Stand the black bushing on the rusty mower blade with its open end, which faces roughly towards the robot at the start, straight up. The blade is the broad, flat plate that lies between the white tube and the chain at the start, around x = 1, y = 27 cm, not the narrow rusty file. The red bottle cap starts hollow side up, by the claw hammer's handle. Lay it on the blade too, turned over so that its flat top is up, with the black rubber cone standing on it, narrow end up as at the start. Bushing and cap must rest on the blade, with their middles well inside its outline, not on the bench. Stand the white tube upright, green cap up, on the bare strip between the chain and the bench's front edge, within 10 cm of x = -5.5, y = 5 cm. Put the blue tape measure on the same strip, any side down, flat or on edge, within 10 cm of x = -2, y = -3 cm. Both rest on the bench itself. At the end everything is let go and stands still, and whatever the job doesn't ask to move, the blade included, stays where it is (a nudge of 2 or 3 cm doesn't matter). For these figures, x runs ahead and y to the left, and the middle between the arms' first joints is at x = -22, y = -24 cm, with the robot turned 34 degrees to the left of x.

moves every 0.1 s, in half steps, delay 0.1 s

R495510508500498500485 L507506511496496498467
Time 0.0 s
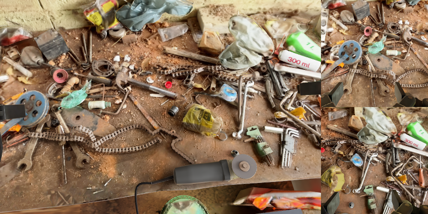C564 R594622326494589546599500513089e601571176 L410622307495588546600500509089e446569161

R491520515498498500485 L513510523492492497467
R478550537494490498487 L531526552482482495470
R464576556490480493500 L547534581475474490481
R449610581481466489500 L567554615465466488490
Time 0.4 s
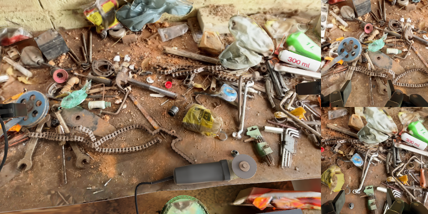C564 R594624328494589545599499513074e601570177 L411624308495590543599500513066e446567163

R441636598473454486500 L577570637459458483500
R439654610465444482500 L582592648453454483500
R442660620461440479500 L586606650451450481500
R445662629462438475500 L585616642459446483500
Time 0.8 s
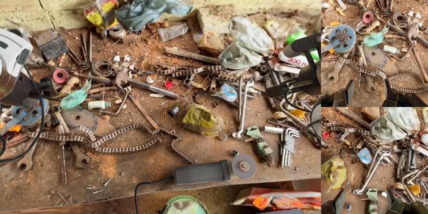C564 R583645338491594533593497536074e604553202 L423635323493597524594499534056e444550190

R447664633462436475500 L582618628467440490500
R447668633463440478500 L571614611482434503500
R447670631465442478500 L564608598495430514500
R454666621473454482500 L556598586509430523500
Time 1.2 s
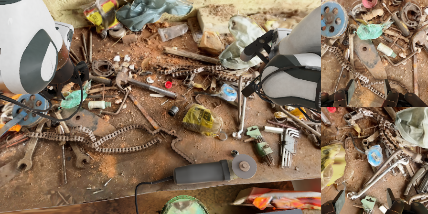C564 R575668352494599512577497563074e596543242 L434654338491599505579504561056e439543222

R470616592483470487500 L542564563511448519500
R472610582489476491500 L536558557515450521500
R480564559494484496500 L521534546513462515500
R481558549498488500500 L523548548517456521500
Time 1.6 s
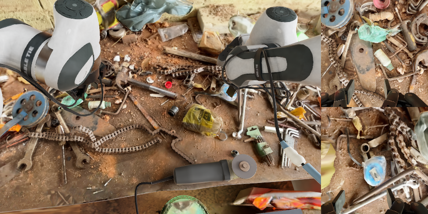C564 R570689363500600501566499575074e582549269 L440667345477597504558510581056e436545239

R486534535500494502500 L521538540515464515500
R486542533 L531562542516454523500
R488536525 L533582540518442529500
R491526521 L528570536514450525500
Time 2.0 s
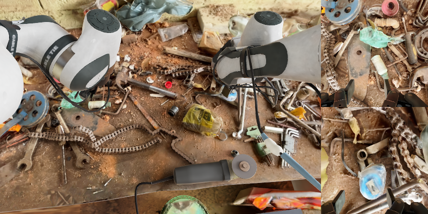C564 R568696366501600500564500577074e578554277 L442674349466594505539509592056e434548249

R495520520 L527590540516442529500
R497508518 L509602541516440531500
R497502516 L497616542518438533500
R497498516 L491610538512452527500
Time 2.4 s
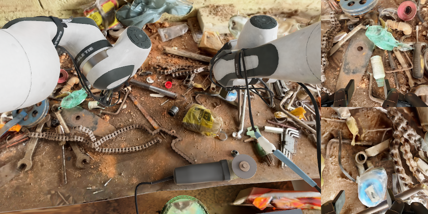C564 R568700367501600499564500577074e576555279 L445688351451587500510505599056e435556265

R497496514 L484596533509466521500
R497496514 L480560529507480513500
R495498512 L480530525505488508500
R497498510 L486502523506494506500
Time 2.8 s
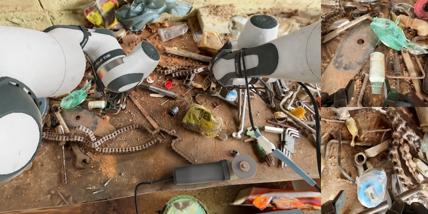C564 R568699368501600500563500577074e576556280 L443704353445583494493503600056e437567278

R497500508 L495488520506496506500
R500500504 L499484518506498506500
L501486514504500506500
L499488512504500506500
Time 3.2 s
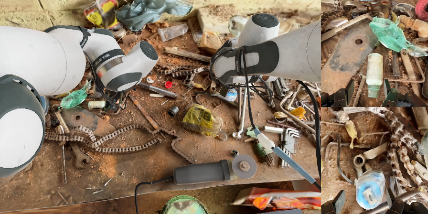C564 R567699369500600500563500578074e576556280 L442705354445583493491502600056e437569279

L499488512504500506500
L499490510
L500492506
L500496504
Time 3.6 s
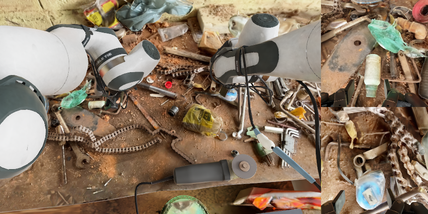C564 R567699369500600500563500578074e576556280 L442704355443582495491500600056e438569279

hold
hold
hold
hold
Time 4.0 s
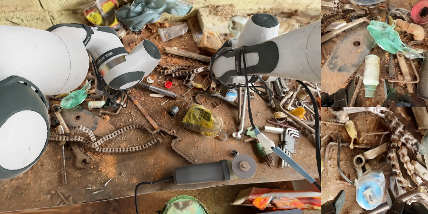C564 R567699369500600500563500578074e576556280 L442703355442582495491500600056e438569279

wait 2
R502506502 L498506500
R504514502 L494512500500504498500
R506530504 L488522501
R508542507 L482532501500508498500
R506542504 L480540501500508496500
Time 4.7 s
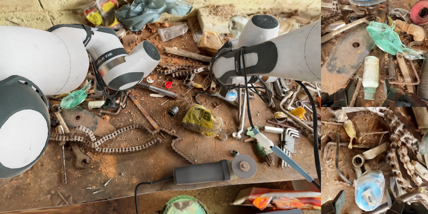C564 R568701369500600500563500577074e576557281 L441704356441581495492500600056e438569280

R504538506 L480542499500506496500
R502524506 L486536495500504494500
R500512506 L490528495500502494500
R498504506 L498518496502502494500
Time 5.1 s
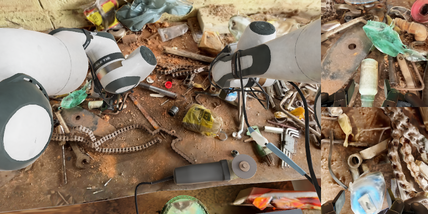C564 R569706369500600500563500577074e575559284 L437709356441580496494501600056e437571282

R498500504 L502512498502502494500
R498500504 L504508498502502494500
L504508496502502494500
L504508496502502494500
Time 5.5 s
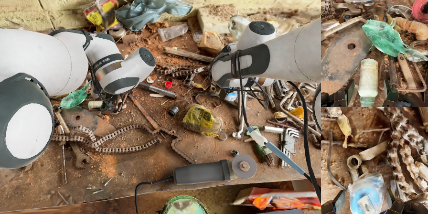C564 R568706370500600500563500577074e575559285 L437710356441580496494501600056e437572282

L504508496502502494500
L500506496
L498502496
L498498496
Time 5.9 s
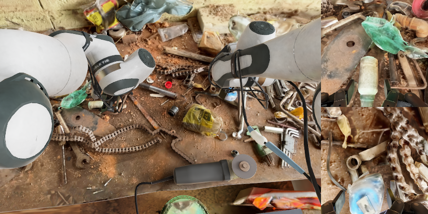C564 R568707370500600500563500578074e575559285 L438711356442582497495500600056e437572282

L498496498
L498494498
L500494498
L500494498
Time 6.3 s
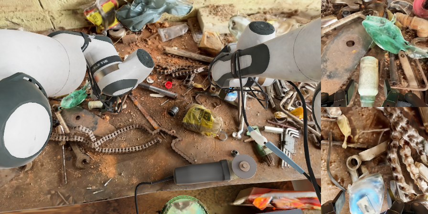C564 R568707370500600500563500578074e575559285 L437711356443582497495500600056e437572282

L500494498
L500496498
hold
hold
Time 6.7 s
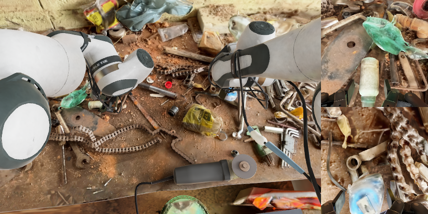C564 R568707370500600500563500578074e575559285 L437711355443582497495500600056e437571282

hold
hold
R500498498498500500460 L502500500500500500460
R500498498498500500460 L502500500500500500460
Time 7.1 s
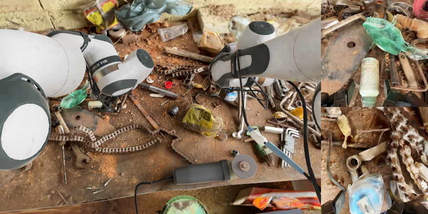C564 R568707370500600500563500578073e575559285 L437711355443582497495500600054e437571282

R500498498498500500460 L502500500500500500460
R500500498498500500460 L502500500500500500460
R500500496498500500460 L502500500500500500467
R500500498498500500460 L502500500500500500469
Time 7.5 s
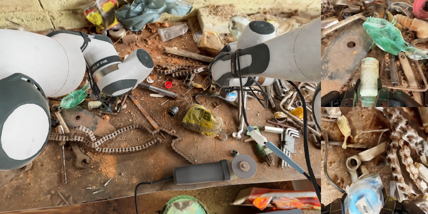C564 R568706370500600500563500578056e575559285 L437711355443582497495500600031e437571282

R500500498500500500460 L502502500500500500469
L502502500500500500469
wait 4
R500492498 L504492500
R500482498 L506482498498502498490
R491448489 L515456487489510491490
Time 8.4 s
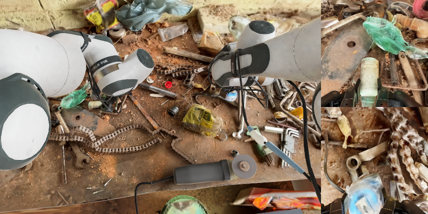C564 R568706370500600500563500578055e575559285 L438711355443582498495500600031e436570281

R483416481502498498490 L522428477481520485490
R466384468 L523410459468532476490
R453364453504500496490 L520398447460542469490
R456380445506502496490 L510414447464538472490
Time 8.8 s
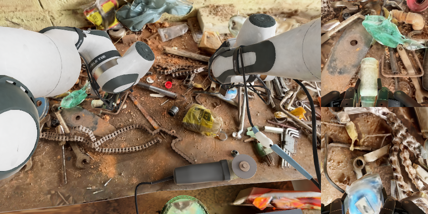C564 R565698369500600500561500579055e576556280 L443703353449586495506509599031e435566277

R464402443506502496490 L503434452470532476490
R483440455504504496490 L498462466479520485490
R498466468 L500484476487512491490
R507482480502504496490 L501494484492508495490
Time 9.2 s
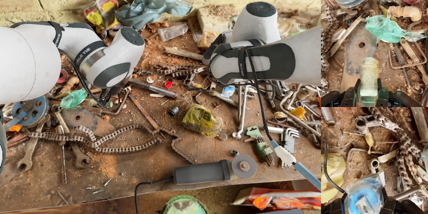C564 R559686365500600501560499580055e579550270 L444694348457590491521520596031e433559269

R509490487 L503498490494504496490
R507490488 L502496494494504496490
R505488490 L500494498496502496490
R501486492 L500494498
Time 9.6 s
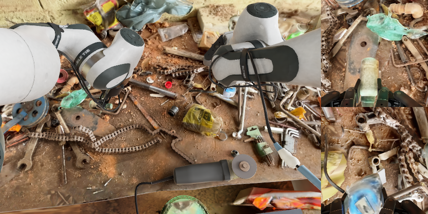C564 R560686363501600501561498579055e580549269 L444694347458590489524522595031e432559269

R498488494 L500494500
R498492496 L500496500
R500496498
hold
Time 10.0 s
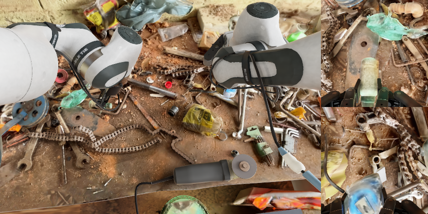C564 R560684362502600502562497579055e581548267 L444693347459591489524523594031e432558268

R502502502
R500504504
R500502504
R500502504
R500502504
R500502504
R500502504
R500502504
R500502504 L503494492498502498490
R500502504 L507488482496504498490
R500502504 L513476461485516487490
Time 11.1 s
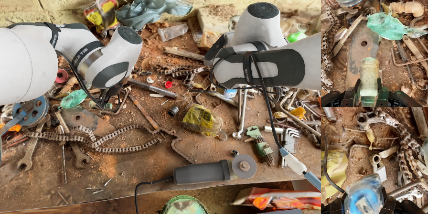C564 R560684362502600502562497579055e581548266 L444693346459591489524523594031e432558268

R500502504 L518464443475528480490
R500502504 L519456421460546467490
R500502504 L518450405449560458490
R500502504 L517452393439570452490
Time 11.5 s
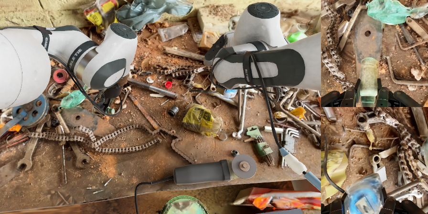C564 R560684362502600502562497579055e581548266 L448690338470593481542531585031e431555263

R500502504 L518458387433576445490
L522470387432580443490
L526480387430582441490
L529492390428582439490
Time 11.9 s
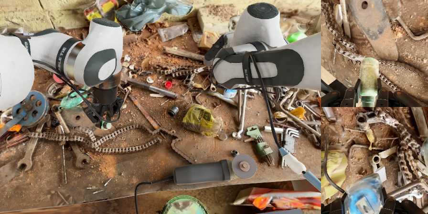C564 R560684362502600502562497579055e581548267 L451684321483589458578538550031e429553259

L533502394424582437490
L534522404424578437490
L534538414426574437490
L531558432435562446490
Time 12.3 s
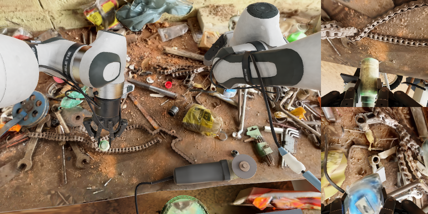C564 R560684362502600502562497579055e581548267 L454684303485574435598521501031e427556264

L524572447445552456490
L516578471462536471490
L513576487475524482490
L506562500484516493490
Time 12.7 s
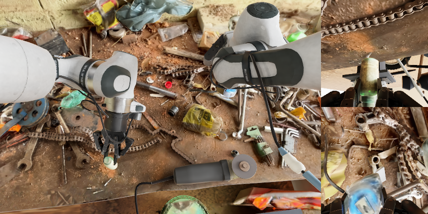C564 R560684362502600502562497579055e581548267 L458694292482561422597496475031e423566276

L499552512492510497490
L497538518496508500490
L497528522498506500490
L497520522
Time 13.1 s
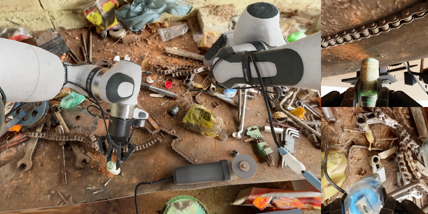C564 R560684362502600502562497579055e581548267 L458700290482557420596493473031e422573282

L497516520
L497514518
L495514516500506500490
L497512514
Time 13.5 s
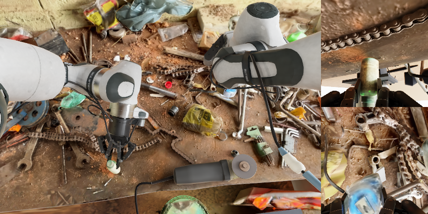C564 R560684362502600502562497579055e581548267 L458701291481557420596492472031e422574283

L499508508
L500504504
hold
L496496498
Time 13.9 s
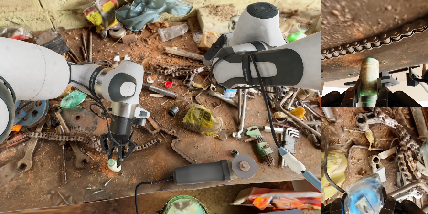C564 R560684362502600502562497579055e581548267 L458703293480558421595492470031e423575284

L496494498
L496494498
L496494498
L498496498
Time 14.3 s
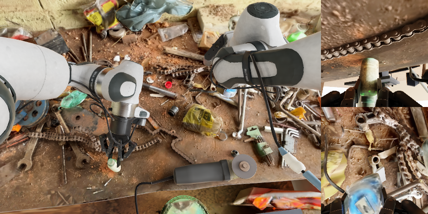C564 R560684362502600502562497579055e581548267 L458703293480557420595492470031e423575285

L498496498
hold
hold
R491494489 L498498500502500500525
R481490481 L500498500502500500525
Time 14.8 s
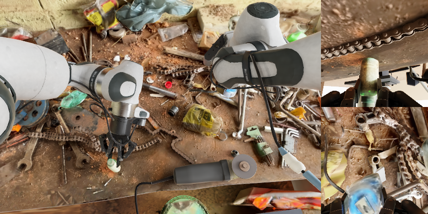C564 R560684362502600502561497579055e581548267 L458703293480557420595492470031e423575285

R455478457 L500498500502500500525
R430468433502500498490 L500498500502500500517
R398462399506500496490 L501490510502500500508
R378462372508500495490 L505482520
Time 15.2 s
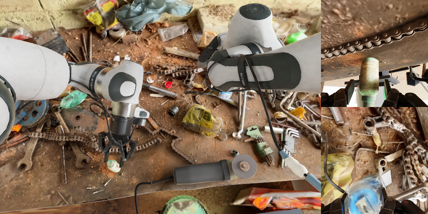C564 R553683359503600502560497580055e580548265 L458703293480557420595492470056e423575284

R368474353510500495490 L503458538504496498500
R368486347512500495490 L504436554506494496500
R372502349512500495490 L494406566517482489500
R375516357514500495490 L481386571529470480500
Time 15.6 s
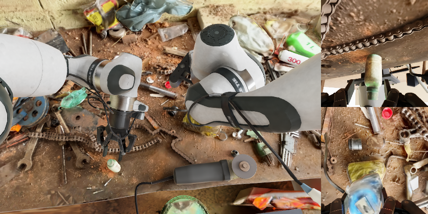C564 R532680340507600506557491582055e580545256 L458698299481559422596493471056e423572282

R375534365514498497490 L454372565546452469500
R376548371514498497490 L430368559563440462500
R380568380514500497490 L411374548575430459500
R383586388512500497490 L397382537581424463500
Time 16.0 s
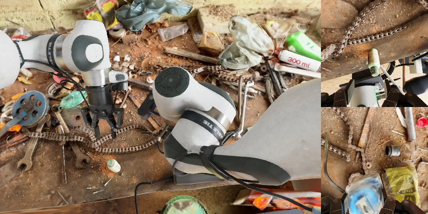C564 R512684319510599512553484583055e576545252 L453679312511575434597478492056e421558265

R398602405510502499490 L392390531584422468500
R407610424506502500490 L392396533584422470500
R429606451 L392400533576428475500
R446600470 L394404533568434478500
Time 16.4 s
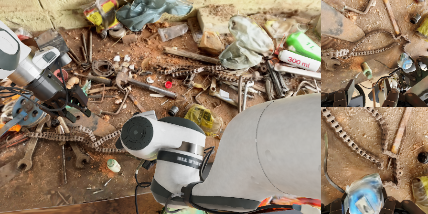C564 R498697304512598517550480584055e565549256 L438659321549584478587453516056e433544235

R465582488502506502490 L406418530549450483500
R476564494504506502490 L420432529535462488500
R482542499504504502490 L445456520518476493500
R486526499504504502490 L465474516508486495500
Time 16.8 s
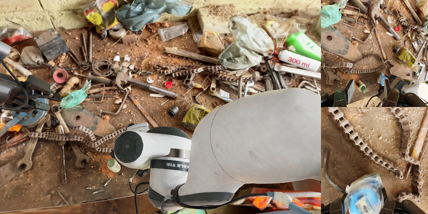C564 R494709301513598516551480584055e556555262 L424645325557581514578441521056e443543222

R488512499504504504490 L485490509502492494500
R490506499504504504490 L493496508498494494500
R492504497504504504490 L497498508498494494500
R492504497504504502490 L498500506498494494500
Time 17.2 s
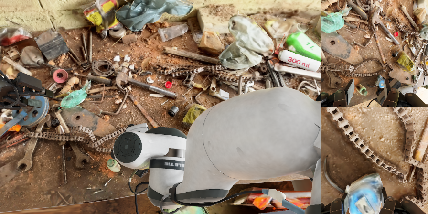C564 R493711301512598516551480584055e554556263 L421643326557580518577440521056e443543221

R492504495 L498500506498494494500
R492504495 L498500506498494494500
R494504496 L498500506498494496500
R496502498 L498502504496496496500
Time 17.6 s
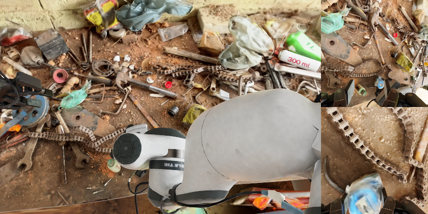C564 R493711301512598517552479583055e553556263 L421642326558580518577439522056e443543221

L500504504
L500502504
L500502504
hold
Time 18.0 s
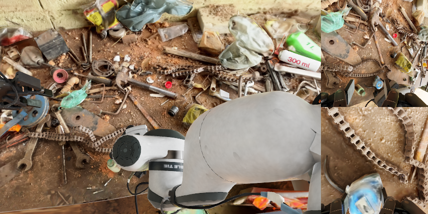C564 R492712301512598517553479582055e553556262 L420643326559579518575438524056e443543222

hold
hold
hold
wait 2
R502502498500500500518
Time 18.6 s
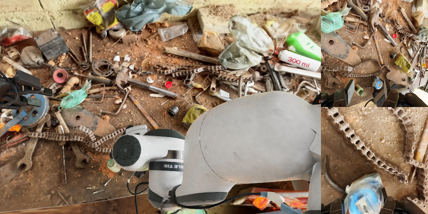C564 R492712301512598517553479582055e553556262 L420642327559579518575438524056e442543222

R502502498500500500518
R502502498500500500518
R502500498500500500512
hold
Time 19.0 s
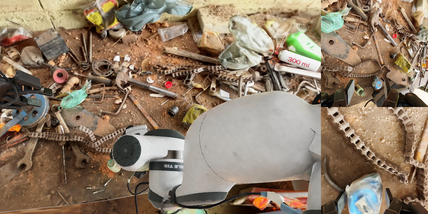C564 R492712301512598518553479582072e553556262 L420642327559579518575438524056e442543222

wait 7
R500486498
R498472496
R500444504506512504500
R503418510512524507500
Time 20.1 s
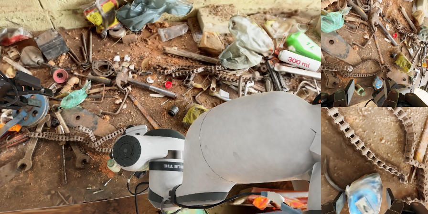C564 R492711301511598518553479582073e553556262 L420643327559579518575438524056e442543222

R516402529523548512481
R531396544531566516481
R542416561541582519484
R541444549531566514493
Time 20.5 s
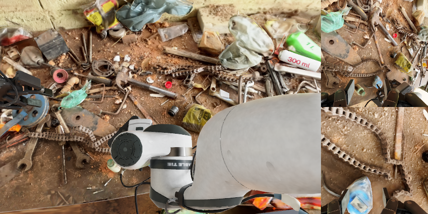C564 R491700307509596527573476564058e559552258 L420643327559579518575438524056e442543222

R542462557535572516500
R531478542525554510500
R534486556531566514500
R525488544525552510500
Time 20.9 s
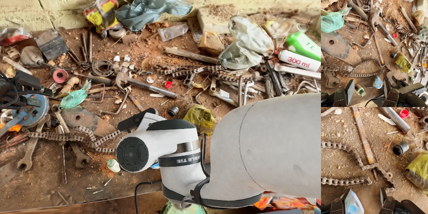C564 R496695315511592538591476532054e562550256 L420642327559579518575439524056e442543222

R530490566535568514500
R532500584543584519500
R535510603549598521500
R535528611545592519500
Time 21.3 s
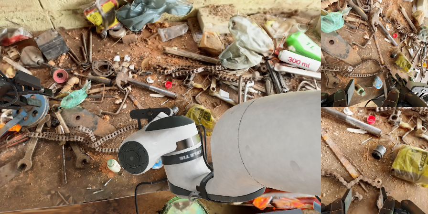C564 R502694323518586548598483493054e561551256 L420642327559579518575439524056e442543222

R531542610541580517500
R525550600529556510500
R522552586522536505500
R514542563512520499500
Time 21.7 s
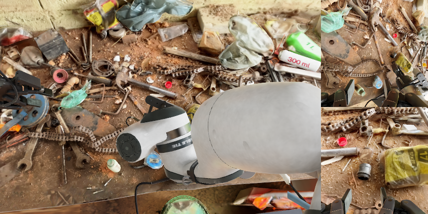C564 R508699337530579554589498454054e553556261 L420642327559579518575439524056e442543222

R507530545508510499500
R498518528
R495508520
R495504514
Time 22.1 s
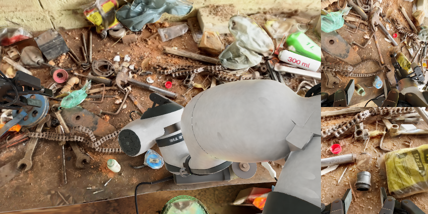C564 R510703343533577555586500448054e548560264 L420643327559579518575439524056e442543222

R495502512
R495502512
R495504512
R497504510
R499504508
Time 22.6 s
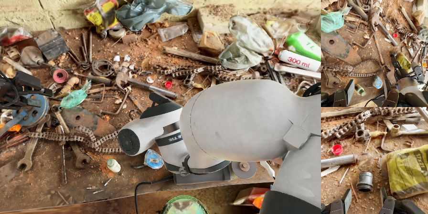C564 R510703343533577555585501448054e548560264 L420643327559579518575439524056e442543222

R502502504
hold
hold
hold
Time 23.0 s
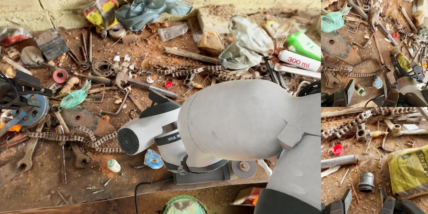C564 R510704344533576555585501448054e547561265 L420643326559579518575439524056e442543222

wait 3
R502502502498502498500
R504506506
R505518514498508500500
R509530521498512500500
R511538523498512500500
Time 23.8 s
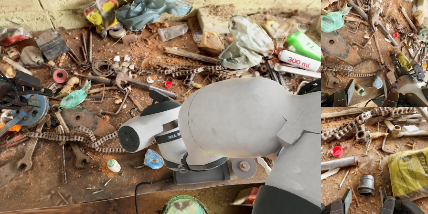C564 R511704346534576555585500447054e547561266 L420643326559579518575439524056e442543222

R511542523498510500500
R507538516498508500500
R503532510
R498522504
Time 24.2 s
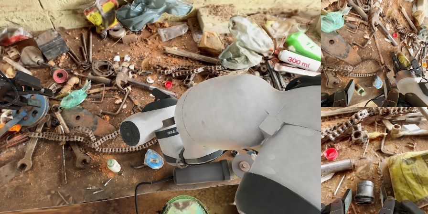C564 R513709350537576554583498444054e544565269 L420643326559579518575439524056e442543222

R494514500
R494510498500504504500
R494508498500504506500
R494508496
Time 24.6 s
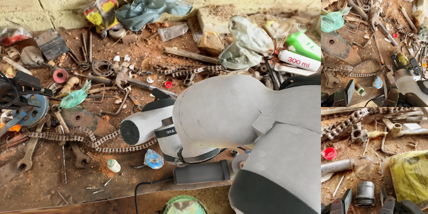C564 R513710350538576553583498444054e543566269 L420643326559579518575439524056e442543222

R498506498
hold
hold
hold
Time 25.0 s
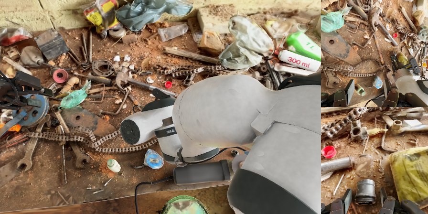C564 R513711350537577552582500443054e543566270 L420643326559579518575439524056e442543222

hold
hold
hold
R498498498500498498460
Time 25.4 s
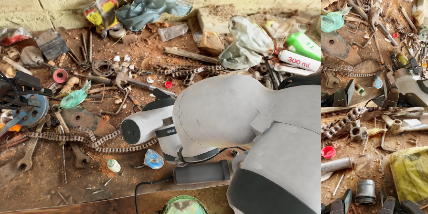C564 R513711350537577552582500443054e543566270 L420643326559579518575439524056e442543222

R498498498500498498460
R500498498500500498460
R502498500500500498460
R502498500500500498467
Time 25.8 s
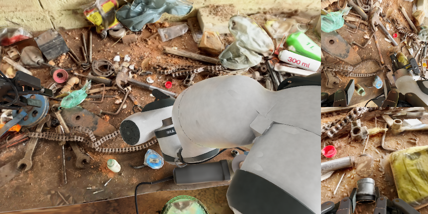C564 R512711350537577553582500443034e543566269 L420643326559579518575439524056e442543222

R502498500500500498467
R502498500500500498467
hold
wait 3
R500490500
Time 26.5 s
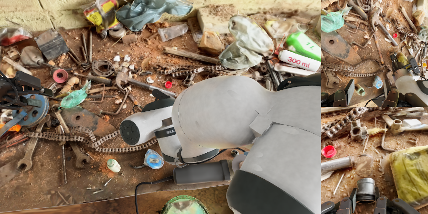C564 R512711350537577553582500443034e543566269 L420643326559579518575439524056e442543222

R498484500
R476464498491500507490
R454444495485502513490
R422430491472502526490
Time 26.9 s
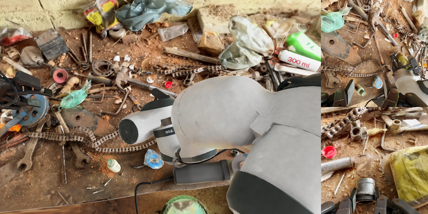C564 R511710350537578551581500442034e544566269 L420643327559579518575439524056e442543222

R401422487464502536490
R412434490466502534490
R430448497472500530490
R460470499483498519490
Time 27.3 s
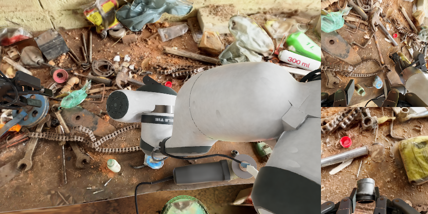C564 R499702347529588538579501439034e548562269 L420643327559579518575439524056e442543222

R480486501489496513490
R490494501495496508490
R494494502498498506490
R496494502498498506490
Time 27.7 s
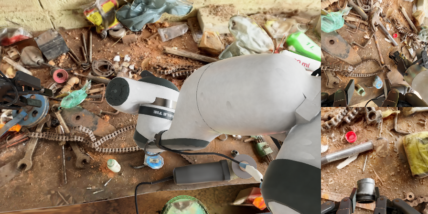C564 R495699347523592532579502438034e551561271 L420643327559579518575439524056e442543222

R496494502498498506490
R498494504
R500494502
R502494498
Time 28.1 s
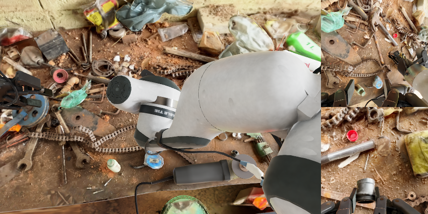C564 R494699348521593531579503439034e551561271 L420643327559579518575439524056e442543222

R502494496
R502496494
R502500494
R504502494
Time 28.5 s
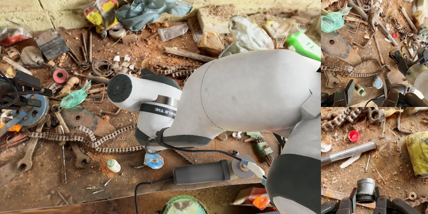C564 R494698348520593531579503439034e552561271 L420643327559579518575439524056e442543222

R504502496
hold
hold
hold
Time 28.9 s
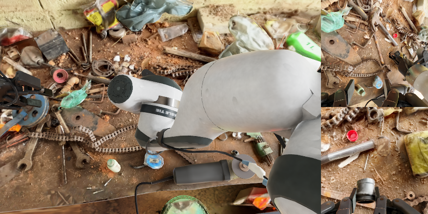C564 R494698347520593531579503439034e552560271 L420643327559579518575439524056e442543222

hold
R488498499498500502490
R474498498496500504490
R438496494485502515490
R404492494472504524490
R362494495453508543490
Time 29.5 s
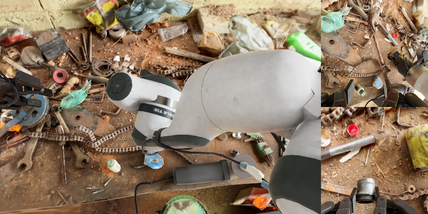C564 R492698345518594528579503438034e552560271 L420643327559579518575439524056e442543222

R334500497438510556490
R318512500423512567490
R308524499415512573490
R302534499413512574490
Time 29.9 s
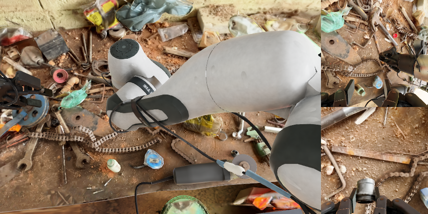C564 R468694340487599495573506432034e555566281 L420643327559579518575439524056e442543222

R296540498413514576490
R306550499423512567490
R317556502434510558490
R351562506453508539490
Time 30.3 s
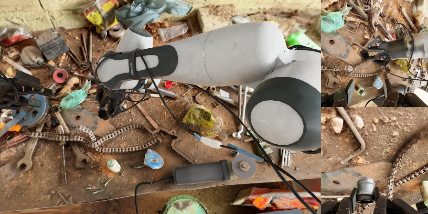C564 R442697337453579461568503426034e556584299 L420643327559579518575439524056e442543222

R381566508468506524490
R419562509479504513490
R445556508488502505490
R467544508492502501490
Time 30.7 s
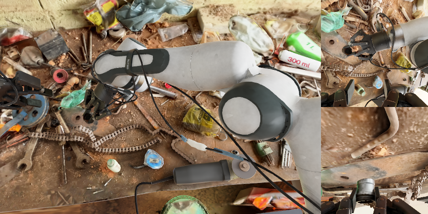C564 R427704337442566452565502424034e551604306 L420643327559579518575439524056e442543222

R480534507494500500490
R490526503494500500490
R494524502494500498490
R496522500494500498490
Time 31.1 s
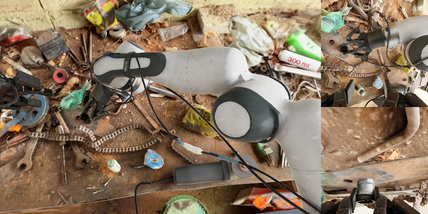C564 R424706338441565452565502424034e549608306 L420643327559579518575439524056e442543222

R496522500494500498490
R496522498494500498490
R496524498494500498490
R496522500
R496516504
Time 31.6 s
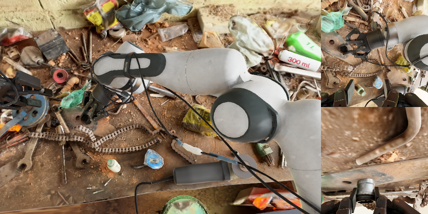C564 R424708337441564450565501424034e549610306 L420643327559579518575439524056e442543222

R498508506
R500506506
R500506506
R500506504
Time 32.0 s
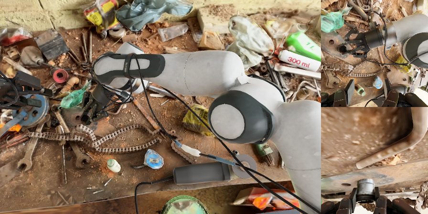C564 R424708337441563449566500425034e548612306 L420643327559579518575439524056e442543222

R500506504
R502504504
R502504502
R502504502
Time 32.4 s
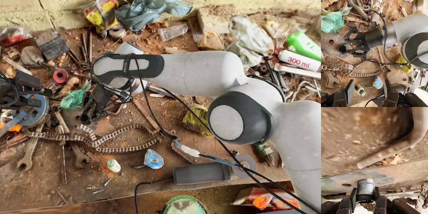C564 R424708337442563449565499424034e548612306 L420643327559579518575439524056e442543222

R502504502
R502504502
R502504502
R502504502
R502504502
R502504502502500498521
R502504502502500498521
R502504502502500498521
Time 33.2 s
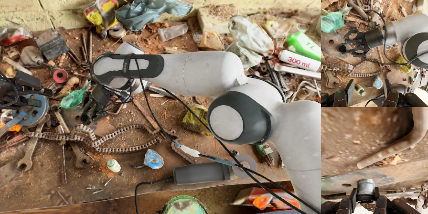C564 R424709338442564450565499424037e548612306 L420643327559579518575439524056e442543222

R502500496500498500514
R499490492498498502505
R498486494
R498486494
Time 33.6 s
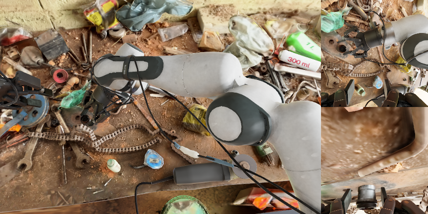C564 R424711338442565451564500423055e547613306 L420643327559579518575439524056e442543222

R498486494
R500488496
R504490498
R506492500
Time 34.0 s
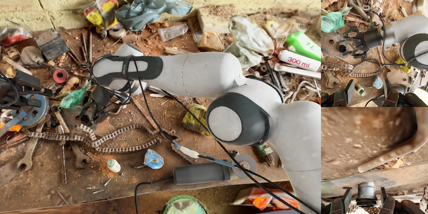C564 R423710338441564451564500423054e547612305 L420643327559579518575439524056e442543222

R506494500
R516486505
R521480509
R546458527502496496500
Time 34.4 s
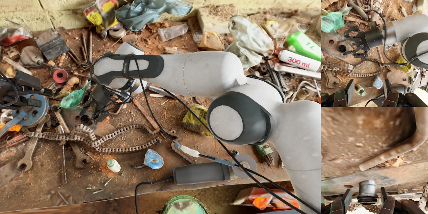C564 R424709339441564451564500423054e548612306 L420643327559579518575439524056e442543222

R570442539506494494500
R607428555515490485494
R638424563524486478494
R664436569536480466500
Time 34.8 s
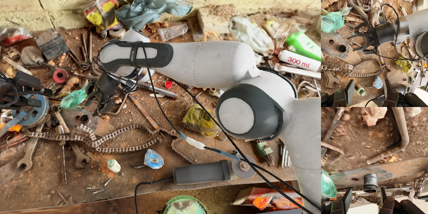C564 R432700347444567452566502425051e552605307 L420643327559579518575439524056e442543222

R680450568545476461500
R686468565551474455500
R688480561553472455500
R690494561553468455500
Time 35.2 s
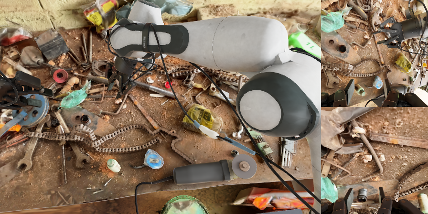C564 R457692361462585464574504433048e558590304 L420643327559579518575439524056e442543222

R688504563553468455500
R680518564551470459500
R672530562549470463500
R651548552538474472500
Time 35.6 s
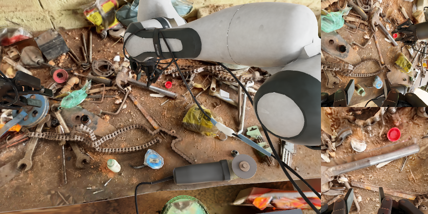C564 R485693374488598484583501444048e562578299 L420643327559579518575439524056e442543222

R631560543529478480500
R594566528519484489500
R563568516512488495500
R530552506506490498500
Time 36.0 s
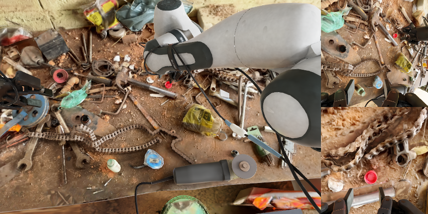C564 R506701382500600497587498450048e564575297 L420643327559579518575439524056e442543222

R506542502504490500500
R494528502504490502500
R488520503504492502500
R490514503504492502500
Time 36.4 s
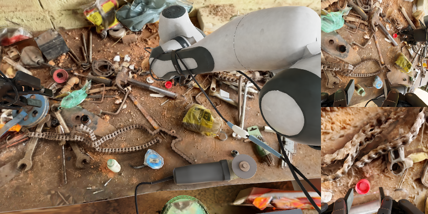C564 R510706382502600498587498451048e564576298 L420643327559579518575439524056e442543222

R490512503504492502500
R490512503504492502500
R490512501504492502500
R492512501502494502500
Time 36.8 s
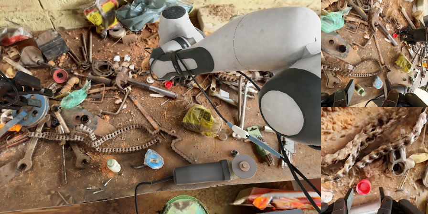C564 R509706382501600499588498452048e564576298 L420643327559579518575439524056e442543222

R494508500
R496504500
hold
hold
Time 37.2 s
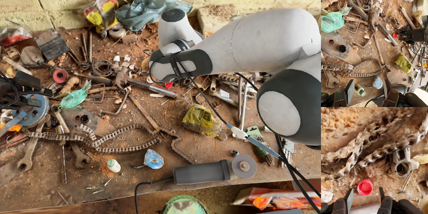C564 R508708382501600500589499454048e563577298 L420643327559579518575439524056e442543222

hold
R500504502
R498510502
R496524502
R496536504
R496536504
R496532504
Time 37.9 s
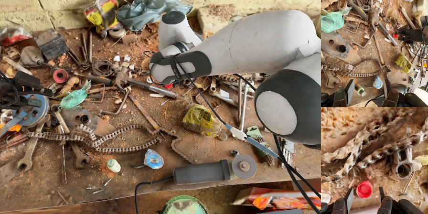C564 R509710382501600500589499454048e563578299 L420643327559579518575439524056e442543222

R494520506
R493508508
R493502508
R493500508
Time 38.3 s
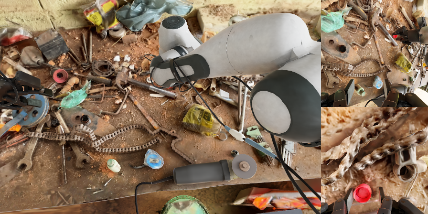C564 R509714381501600499589499454048e562580300 L420643327559579518575439524056e442543222

R493500508
R493500508
R496502504
hold
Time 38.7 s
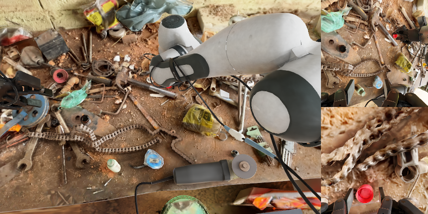C564 R508713382500600500589500454048e562580300 L420643327559579518575439524056e442543222

hold
hold
hold
R502498498
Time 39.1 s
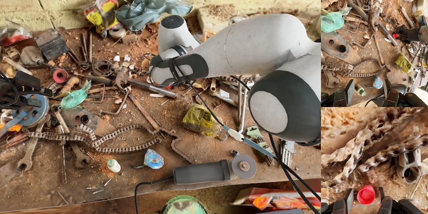C564 R508714383500600500589500454048e562581300 L420643327559579518575439524056e442543222

R502498496
R502498496
hold
hold
hold
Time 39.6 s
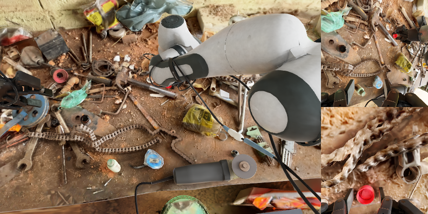C564 R508714383500600499589499454048e562581300 L420643327559579518575439524056e442543222

hold
R500498500500500500460
R500496500500500500460
R500498500500500500460
R500498500500500500464
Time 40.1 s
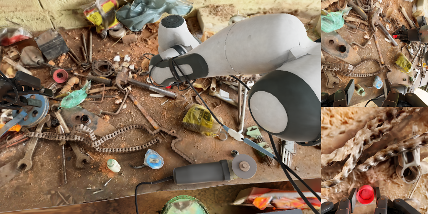C564 R508714383500600499589499454033e562581300 L420643327559579518575439524056e442543222

R500498498500500500471
R500498498500500500471
R500498498500500500471
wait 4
R500486498
R500476498
R499448492492504505490
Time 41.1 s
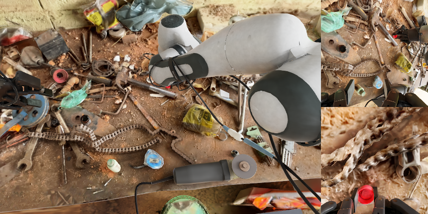C564 R508713383500600499589499454030e562580300 L420643327559579518575439524056e442543222

R497424484485508511490
R492400473466516524490 L512502505
R490384467451524537490 L523504512500500496500
R488382463435532550490 L558514526501498482500
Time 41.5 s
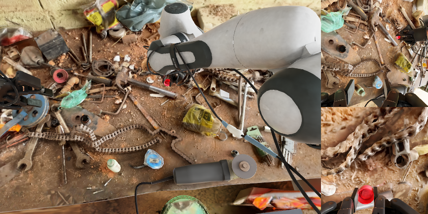C564 R506703379494599489585499448030e565577299 L421643327559579518575438524056e442543222

R486388465424540557490 L588524540500496470500
R482396465418544563490 L621536556499492448500
R476406468416544563490 L644546570501492432500
R468414470414546564490 L655552579499490418500
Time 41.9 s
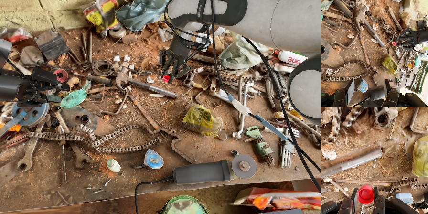C564 R504683370462582456573497432030e577576302 L435644332571567521562426525056e438543226

R466418472412546562490 L659554583500490410500
R464420474412548560490 L661550585500490408500
R464418474412548556490 L663542585500492406500
R466426474423542545490 L661526585502494416500
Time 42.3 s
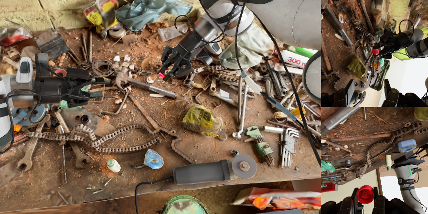C564 R499668363429538441559488420030e588582307 L460653343591531528523407528056e423547243

R470434470431534536490 L654514588503496426500
R478452474451522521490 L637502583503498448500
R485468479465514510490 L621492576504498464500
R495486490478510501490 L590482560505500478500
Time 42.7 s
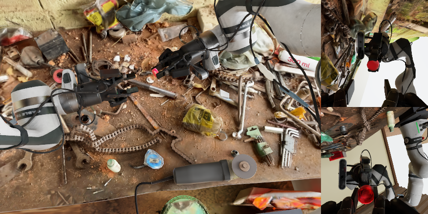C564 R494657359416504446551475418030e595585309 L484658352595500531491405529056e412558263

R500496496486506497490 L567480549505500488500
R506502498488504493490 L542484537
R508504501491504491490 L524486530
R510504501491504491490 L513488523
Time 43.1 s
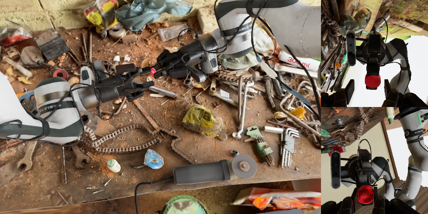C564 R492655358415499448551473418030e595584309 L494657357595493531484405528056e411563269

R510506501493504491490 L507490518
R508506503494504494490 L505490516
R506508502496504494490 L505490516
R500506500 L505492514
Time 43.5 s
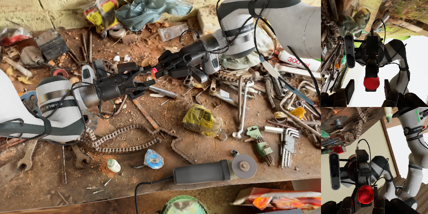C564 R494655358414498449549470418030e597584309 L495656358595493531484405527056e412563270

R498506500 L503496510
R496502498 L502498504
hold
hold
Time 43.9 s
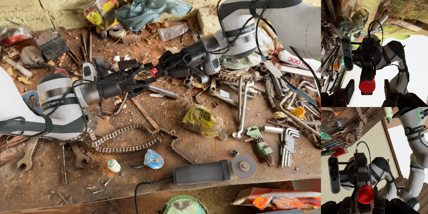C564 R493656358414499450548468418030e597584308 L495655359595492531484405526056e412563270

hold
hold
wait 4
L498500500498500500460
L498500500498500500460
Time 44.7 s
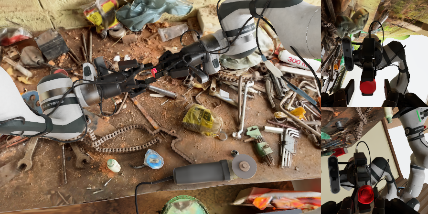C564 R493655358414500450548468418030e597583308 L495655359595492531484405526056e412564270

L498500500498500500460
L498500500500500502460
L498498500500500500467
L498494500500500500472
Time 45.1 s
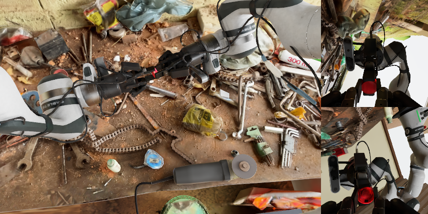C564 R493655358414500450548468418030e597583308 L495656359595493531484405527028e412564270

L498494500500500500472
L498494500500500500472
L498494500
L498494500
L498494500
L498494500
R500504500500498500519 L498494500
R500504500500498500519 L498494500
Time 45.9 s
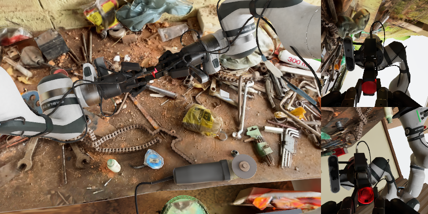C564 R493655358414500450548468418030e597583308 L495656359595493531484405527028e412563270

R500504500500498500519 L500494500
R500500502500500502512
R500494504 L502502496
R500492506 L502506494
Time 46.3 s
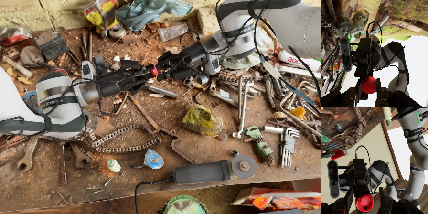C564 R493657357414501449548468418049e596583308 L495654360595494531485405527028e412563269

R500492506 L502508494
R500492506 L502508494
R500492504 L502508496
R500494502 L502506498
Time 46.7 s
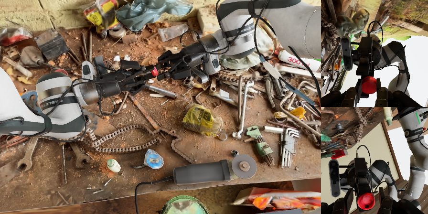C564 R493657358414501449548468418049e596583308 L495655359595494531485405527028e412563269

R500494500 L502504500
R500496500
R512496507502500502500 L488504497
R525496514502498500500 L476504492
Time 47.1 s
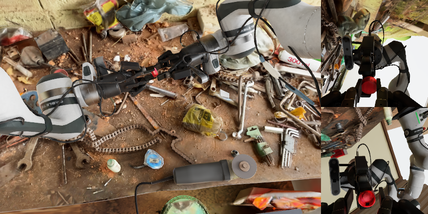C564 R493656358414501449548468418049e597584309 L495655359595494531484405528028e412563270

R561504518512490497500 L447514478505508510490
R595512518523480491500 L422524465507514522490
R636524503541464483500 L399542449509530545490
R661532489556452478500 L388552440510542565490
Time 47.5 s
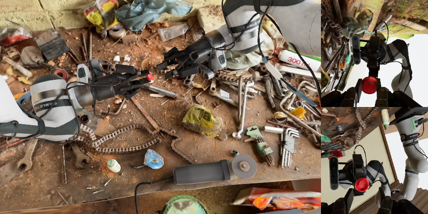C564 R502657360417505444553474419049e598584309 L489659356596498528490404527028e411562269

R673536461568442472500 L390560443512554587490
R674534439576436471500 L395568451513560605490
R668534415580434469500 L402574459514562615490
R665534399582432467500 L410578466516564619490
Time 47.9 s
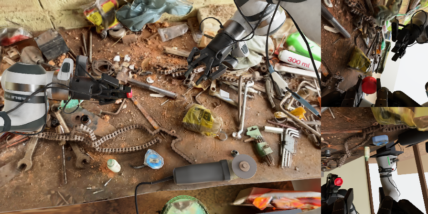C564 R527664356437534430572492432049e600580306 L472670345594535501535408517028e413558264

R660546378584432466500 L410582468518564619490
R657558366586432466500 L408584470520566618490
R648574354582436467500 L404588472521564612490
R643586345578440469500 L402592471521562610490
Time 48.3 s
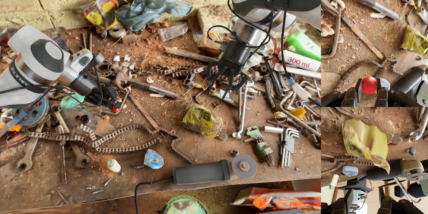C564 R548672344468568434591503459049e596563291 L460684339553582478582444488028e423554260

R629602344564452474500 L408594472520554594490
R616612347549462479500 L416594472519546577490
R591616364533476486500 L431588481515530551490
R572616383523484491500 L443586488510518533490
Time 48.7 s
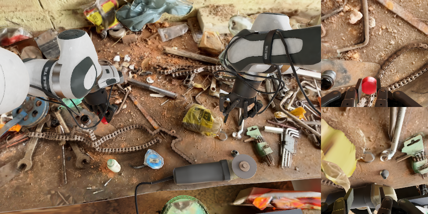C564 R563688325489587451598502481049e591549271 L447698333502597476591488459028e430554261

R548598413514490495500 L458572499509510517490
R532582436510492495500 L471560508507504509490
R521556461508494497500 L485540513506502504490
R514538477508494497500 L493524516506502504490
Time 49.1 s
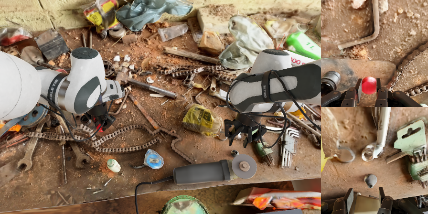C564 R569703311493589455599500485049e590548269 L442709330492597477589497455028e431557266

R511522489506496498500 L497512518506502504490
R510510495506496498500 L499504520508502505490
R512504499506496496500 L497502522508502503490
R510502499506496496500 L497502520508502503490
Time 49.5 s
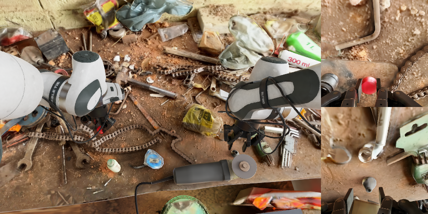C564 R570706309493589456599501485049e591549271 L441711329492597477589497454028e431558267

R510502499506496496500 L495502520506502502490
R510502499506496496500 L497502514
R510502497504496498500 L499502510
R508498497 L501502508
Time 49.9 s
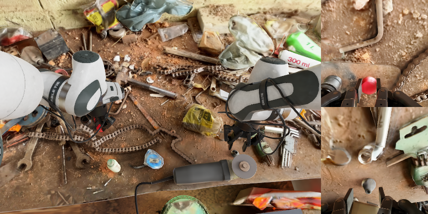C564 R570707309494590457599500486049e590549271 L441711331491597480589499454028e431558267

R506496496 L500502506
R504494498 L500500504
R502494500
R502494500
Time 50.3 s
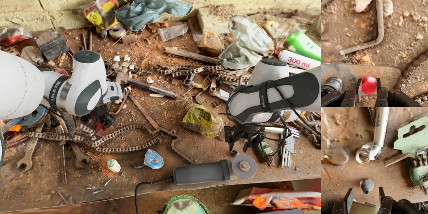C564 R571707309495590458599500487049e590549270 L441712332490598480589499454028e431558268

hold
hold
hold
hold
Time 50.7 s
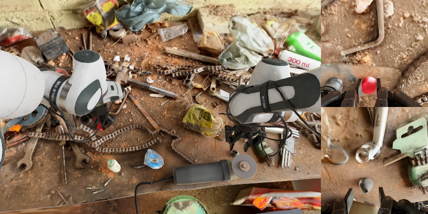C564 R571706309495591458599500488049e590549269 L441712332490598480589500454028e431558268

hold
R498508496 L500500498500500500520
R496514494 L500500498500500500520
R495528488 L500500498500500500520
R495542486 L500500498500500500512
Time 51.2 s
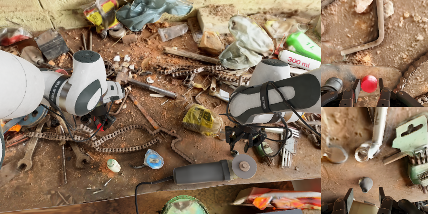C564 R571706308495591458599500488049e590549269 L441712332490598480589500454041e431558268

R493544485 L500486500
R493542489 L500474502
R494532496 L490436501502498500500
R496522502 L482402501502496500500
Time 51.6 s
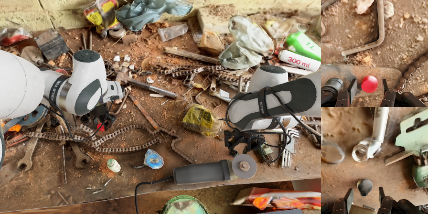C564 R571710306495591458599500488049e590550272 L441711333490598481589500454048e431557267

R496516504 L456360491506490498500
R496512504 L437332484508488495500
R496512506 L414320470513484493500
R496512504 L399322455517480491500
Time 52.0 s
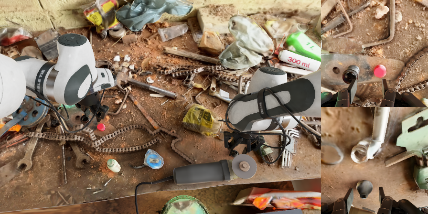C564 R571711306495591458599500488049e591550273 L435694336491598484591501459048e431551256

R496510504 L389330445519478491500
R496508504 L388338440519478491500
R496504506 L390346441517480491500
R498502506 L396352443517482491500
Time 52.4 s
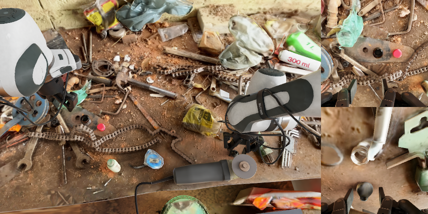C564 R571713305495591458599501488048e591551274 L417669333496600493596502470048e432544235

R498500506 L411374448513488493500
L427394453509492493500
L454426463504496494500
L474450476502500494500
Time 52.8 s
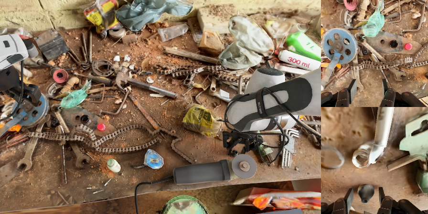C564 R570713306494591458599500487048e591551275 L402652328498600499598502478048e433542221

L493472485500502494500
L503486490498502494500
L507492492498502494500
L507494492498502494500
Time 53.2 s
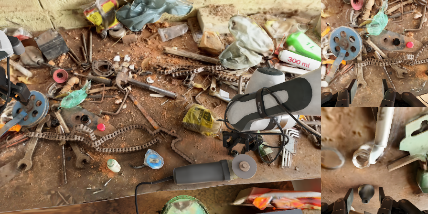C564 R570713306495591458599500487048e591551275 L398646326498600500598502479048e434542217

L507494492498502494500
L507494492
L504494494
L502494496
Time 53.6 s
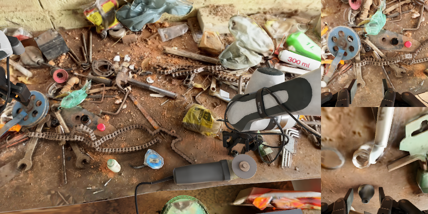C564 R570713306495591458599500487048e591551275 L399646326500600500598500479048e434542217

L502496496
hold
hold
hold
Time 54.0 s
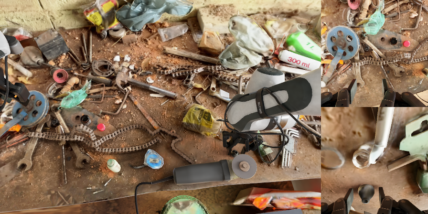C564 R570713306495591458599500487048e591551275 L399646325501600500598499478048e434542217

hold
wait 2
R500498500500500500460
R500498500500500500460
R500498500500500500460
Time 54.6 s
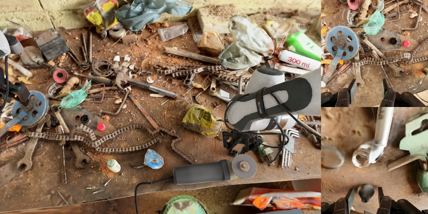C564 R570713306495590458599500487041e591551275 L399645325501600500598499478048e434542216

R500498500502500500464
R500498500502500500473
R500498500502500500474
R500498500502500500474
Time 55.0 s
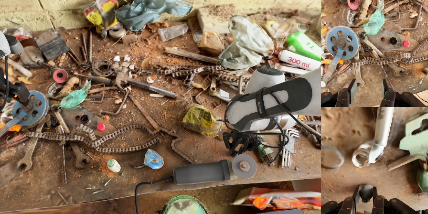C564 R570713306495590458599500487027e591551275 L399645325501600500598499478048e434542216

hold
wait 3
R500490498
R498480500
R489446507500502500490
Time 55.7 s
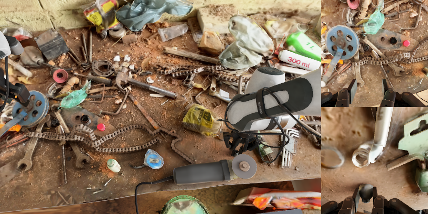C564 R571712307495591458599500487027e591551273 L399646325501600500598499478048e434542216

R481414511
R465384520500504500490
R454364531
R454380529500504502490
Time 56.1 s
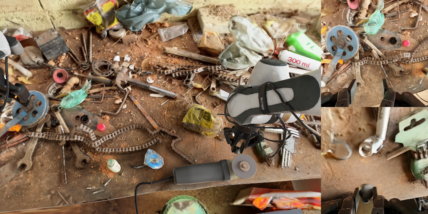C564 R569705308495591458599499486027e589548267 L399646325501600500598499478048e434542216

R458404523
R473444512
R482476505
R488494503496504502490
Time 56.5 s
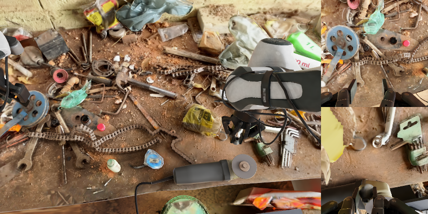C564 R564688311495591460599499486027e586544253 L399646325501600500598499478048e434542216

R488500501496504502490
R488500501496504502490
R488500501496504502490
R490500503
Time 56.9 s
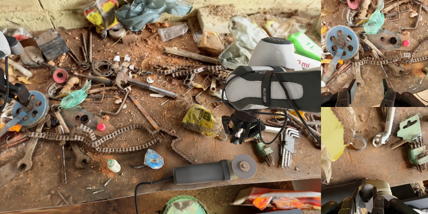C564 R564688311495591460599499485027e586544253 L399646325501600500598499478048e434542216

R492502505
R496502506
R498504504
R500502504
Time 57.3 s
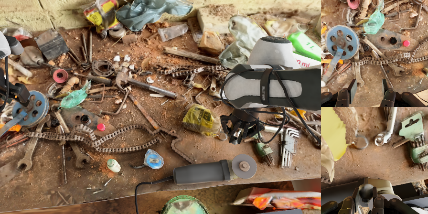C564 R562687311494591459599499484027e586544253 L399646325501600500598499478048e434542216

hold
hold
R504500500
hold
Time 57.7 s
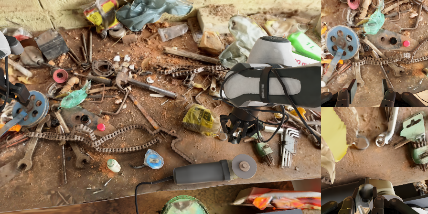C564 R562688312494591458599499484027e586544255 L399645325501600500598499478048e434542216

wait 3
R492490501
R482482505
R447464514500502500490
R416448522
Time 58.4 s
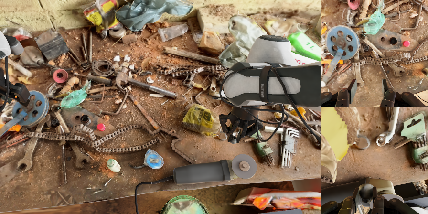C564 R561687312494590458599499484027e585544255 L399646325501600500598499478048e434542216

R376440530502508500490
R345440534502510500490
R323454532500514500490
R313470534500516500490
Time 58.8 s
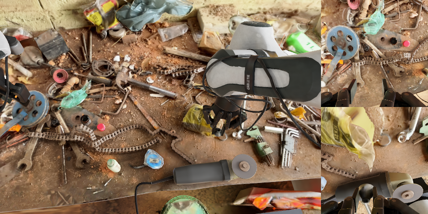C564 R544678316492591459598500480027e583545255 L399646325501600500598499478048e434542216

R307494533498518500490
R305510533496518502490
R303526537496520502490
R301538541496520502490
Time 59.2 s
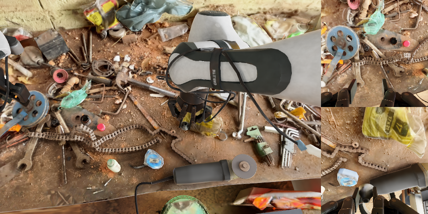C564 R516674319489591460596500473027e580547263 L399646325501600500598499478048e434542216

R303550543498520502490
R305558543498518500490
R305566541498518498490
R305574541500518498490
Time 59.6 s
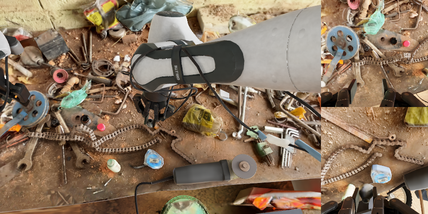C564 R487678323484590460593500464027e573556278 L399646325501600500598499478048e434542216

R311586543500518498490
R315596542502516498490
R333604541502512498490
R347610538502508496490
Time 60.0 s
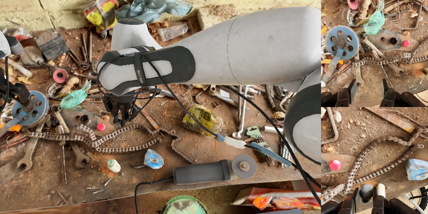C564 R461686326481590460590500456027e561570290 L399646325501600500598499478048e434542216

R381608534504504496490
R408606530
R442590524
R465574520
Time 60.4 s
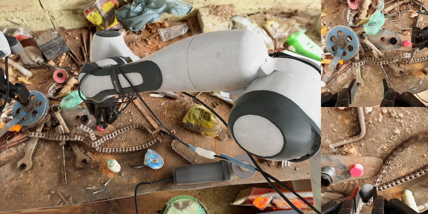C564 R444699328479589460589500454027e549585296 L399646325501600500598499478048e434542216

R481554515504500496490
R489540511506500496490
R493530508506498496490
R494524506506498494490
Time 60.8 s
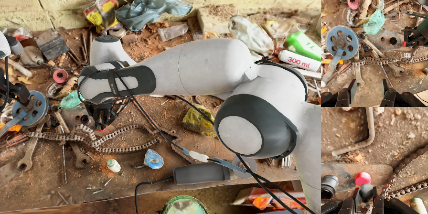C564 R441705330479589460588500453027e546592298 L399646325501600500598499478048e434542216

R494522504506498494490
R496522502506498494490
R498522502506498494490
R500522500506498494490
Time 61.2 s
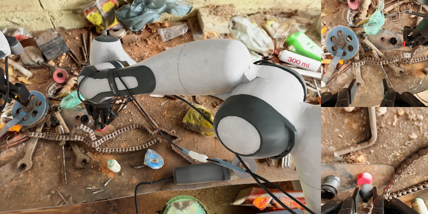C564 R441705331478589460588500453027e546593298 L399646325501600500598499478048e434542216

R498520500506498494490
R496514500
R496506502
R498502504
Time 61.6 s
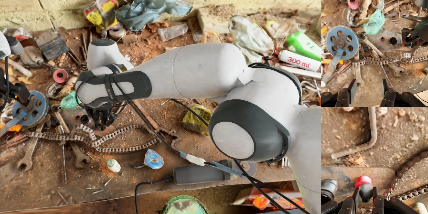C564 R441708330481591462589499454027e544594297 L399646325501600500598499478048e434542216

R502500506
R502500504
hold
hold
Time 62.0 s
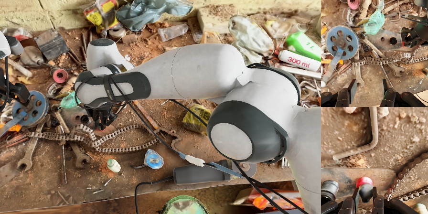C564 R441708331482591463589499454027e543594297 L399646325501600500598499478048e434542216

hold
R500500498498500502522
R500500498498500502522
R500500498498500502522
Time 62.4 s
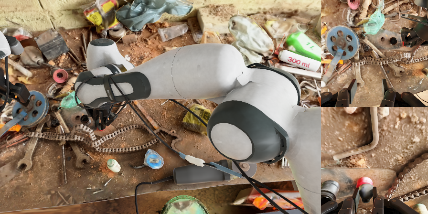C564 R440708331482591463589499454030e543594297 L399646325501600500598499478048e434542216

R500498498498500502514
R500498498498500502506
R500498498
R498498496
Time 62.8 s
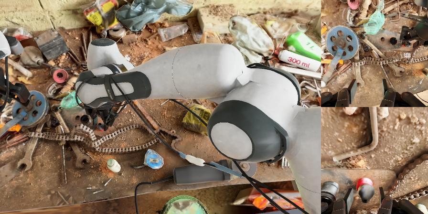C564 R441708331481591463588499453049e544594297 L399646325501600500598499478048e434542216

R500498496
hold
hold
hold
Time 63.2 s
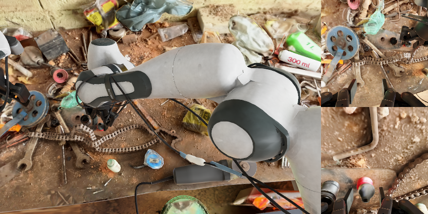C564 R440708331481591462588499453049e544594297 L399646325501600500598499478048e434542216

hold
R504486502
R508474507
R525440516508496497500
R543408523514492495500
R580372527529486486500
R618352528540480479500
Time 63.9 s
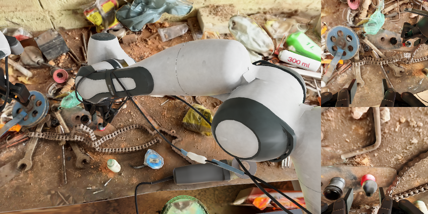C564 R441702334480591465589502454049e546590296 L399646325501600500598499478048e434542216

R652350528550476471500
R675354524554476470500
R673374518548480471500
R662394513542484477500
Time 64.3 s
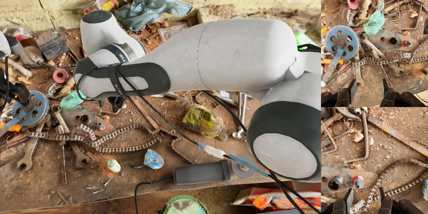C564 R456681340491598484593503464049e553571286 L399646325501600500598499478048e434542216

R626424508529490484500
R594448506519492489500
R560472504512494495500
R538486505508496497500
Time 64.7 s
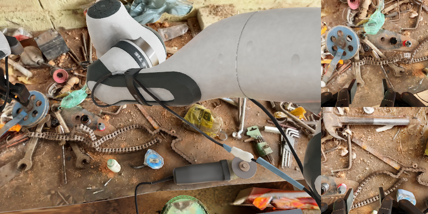C564 R471670341499600497595500468049e560559276 L399646325501600500598499478048e434542216

R524492506506498498500
R518492505506498498500
R516490507506498498500
R516488507506498498500
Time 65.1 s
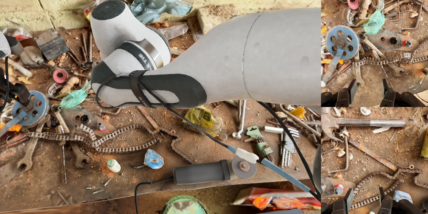C564 R473670341500600497595500469049e562557274 L399646325501600500598499478048e434542216

R514488507506498498500
R510490503
R504496500
hold
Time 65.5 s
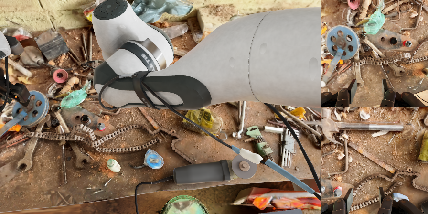C564 R475668342500600500595500469049e563556273 L399646325501600500598499478048e434542216

hold
R496504500
R496502500
R496502500
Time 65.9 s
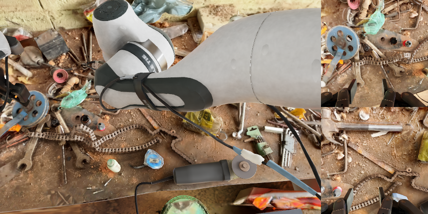C564 R476668342500600500595500470049e563556272 L399646325501600500598499478048e434542216

R496502502
hold
hold
hold
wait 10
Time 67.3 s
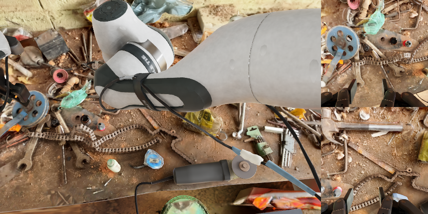C564 R475669342500600500595500470049e563556273 L399646325501600500598499478048e434542216

hold
hold
hold
hold
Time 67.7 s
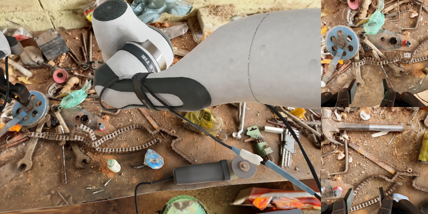C564 R475669342500600500595500470049e563556273 L399646325501600500598499478048e434542216

done
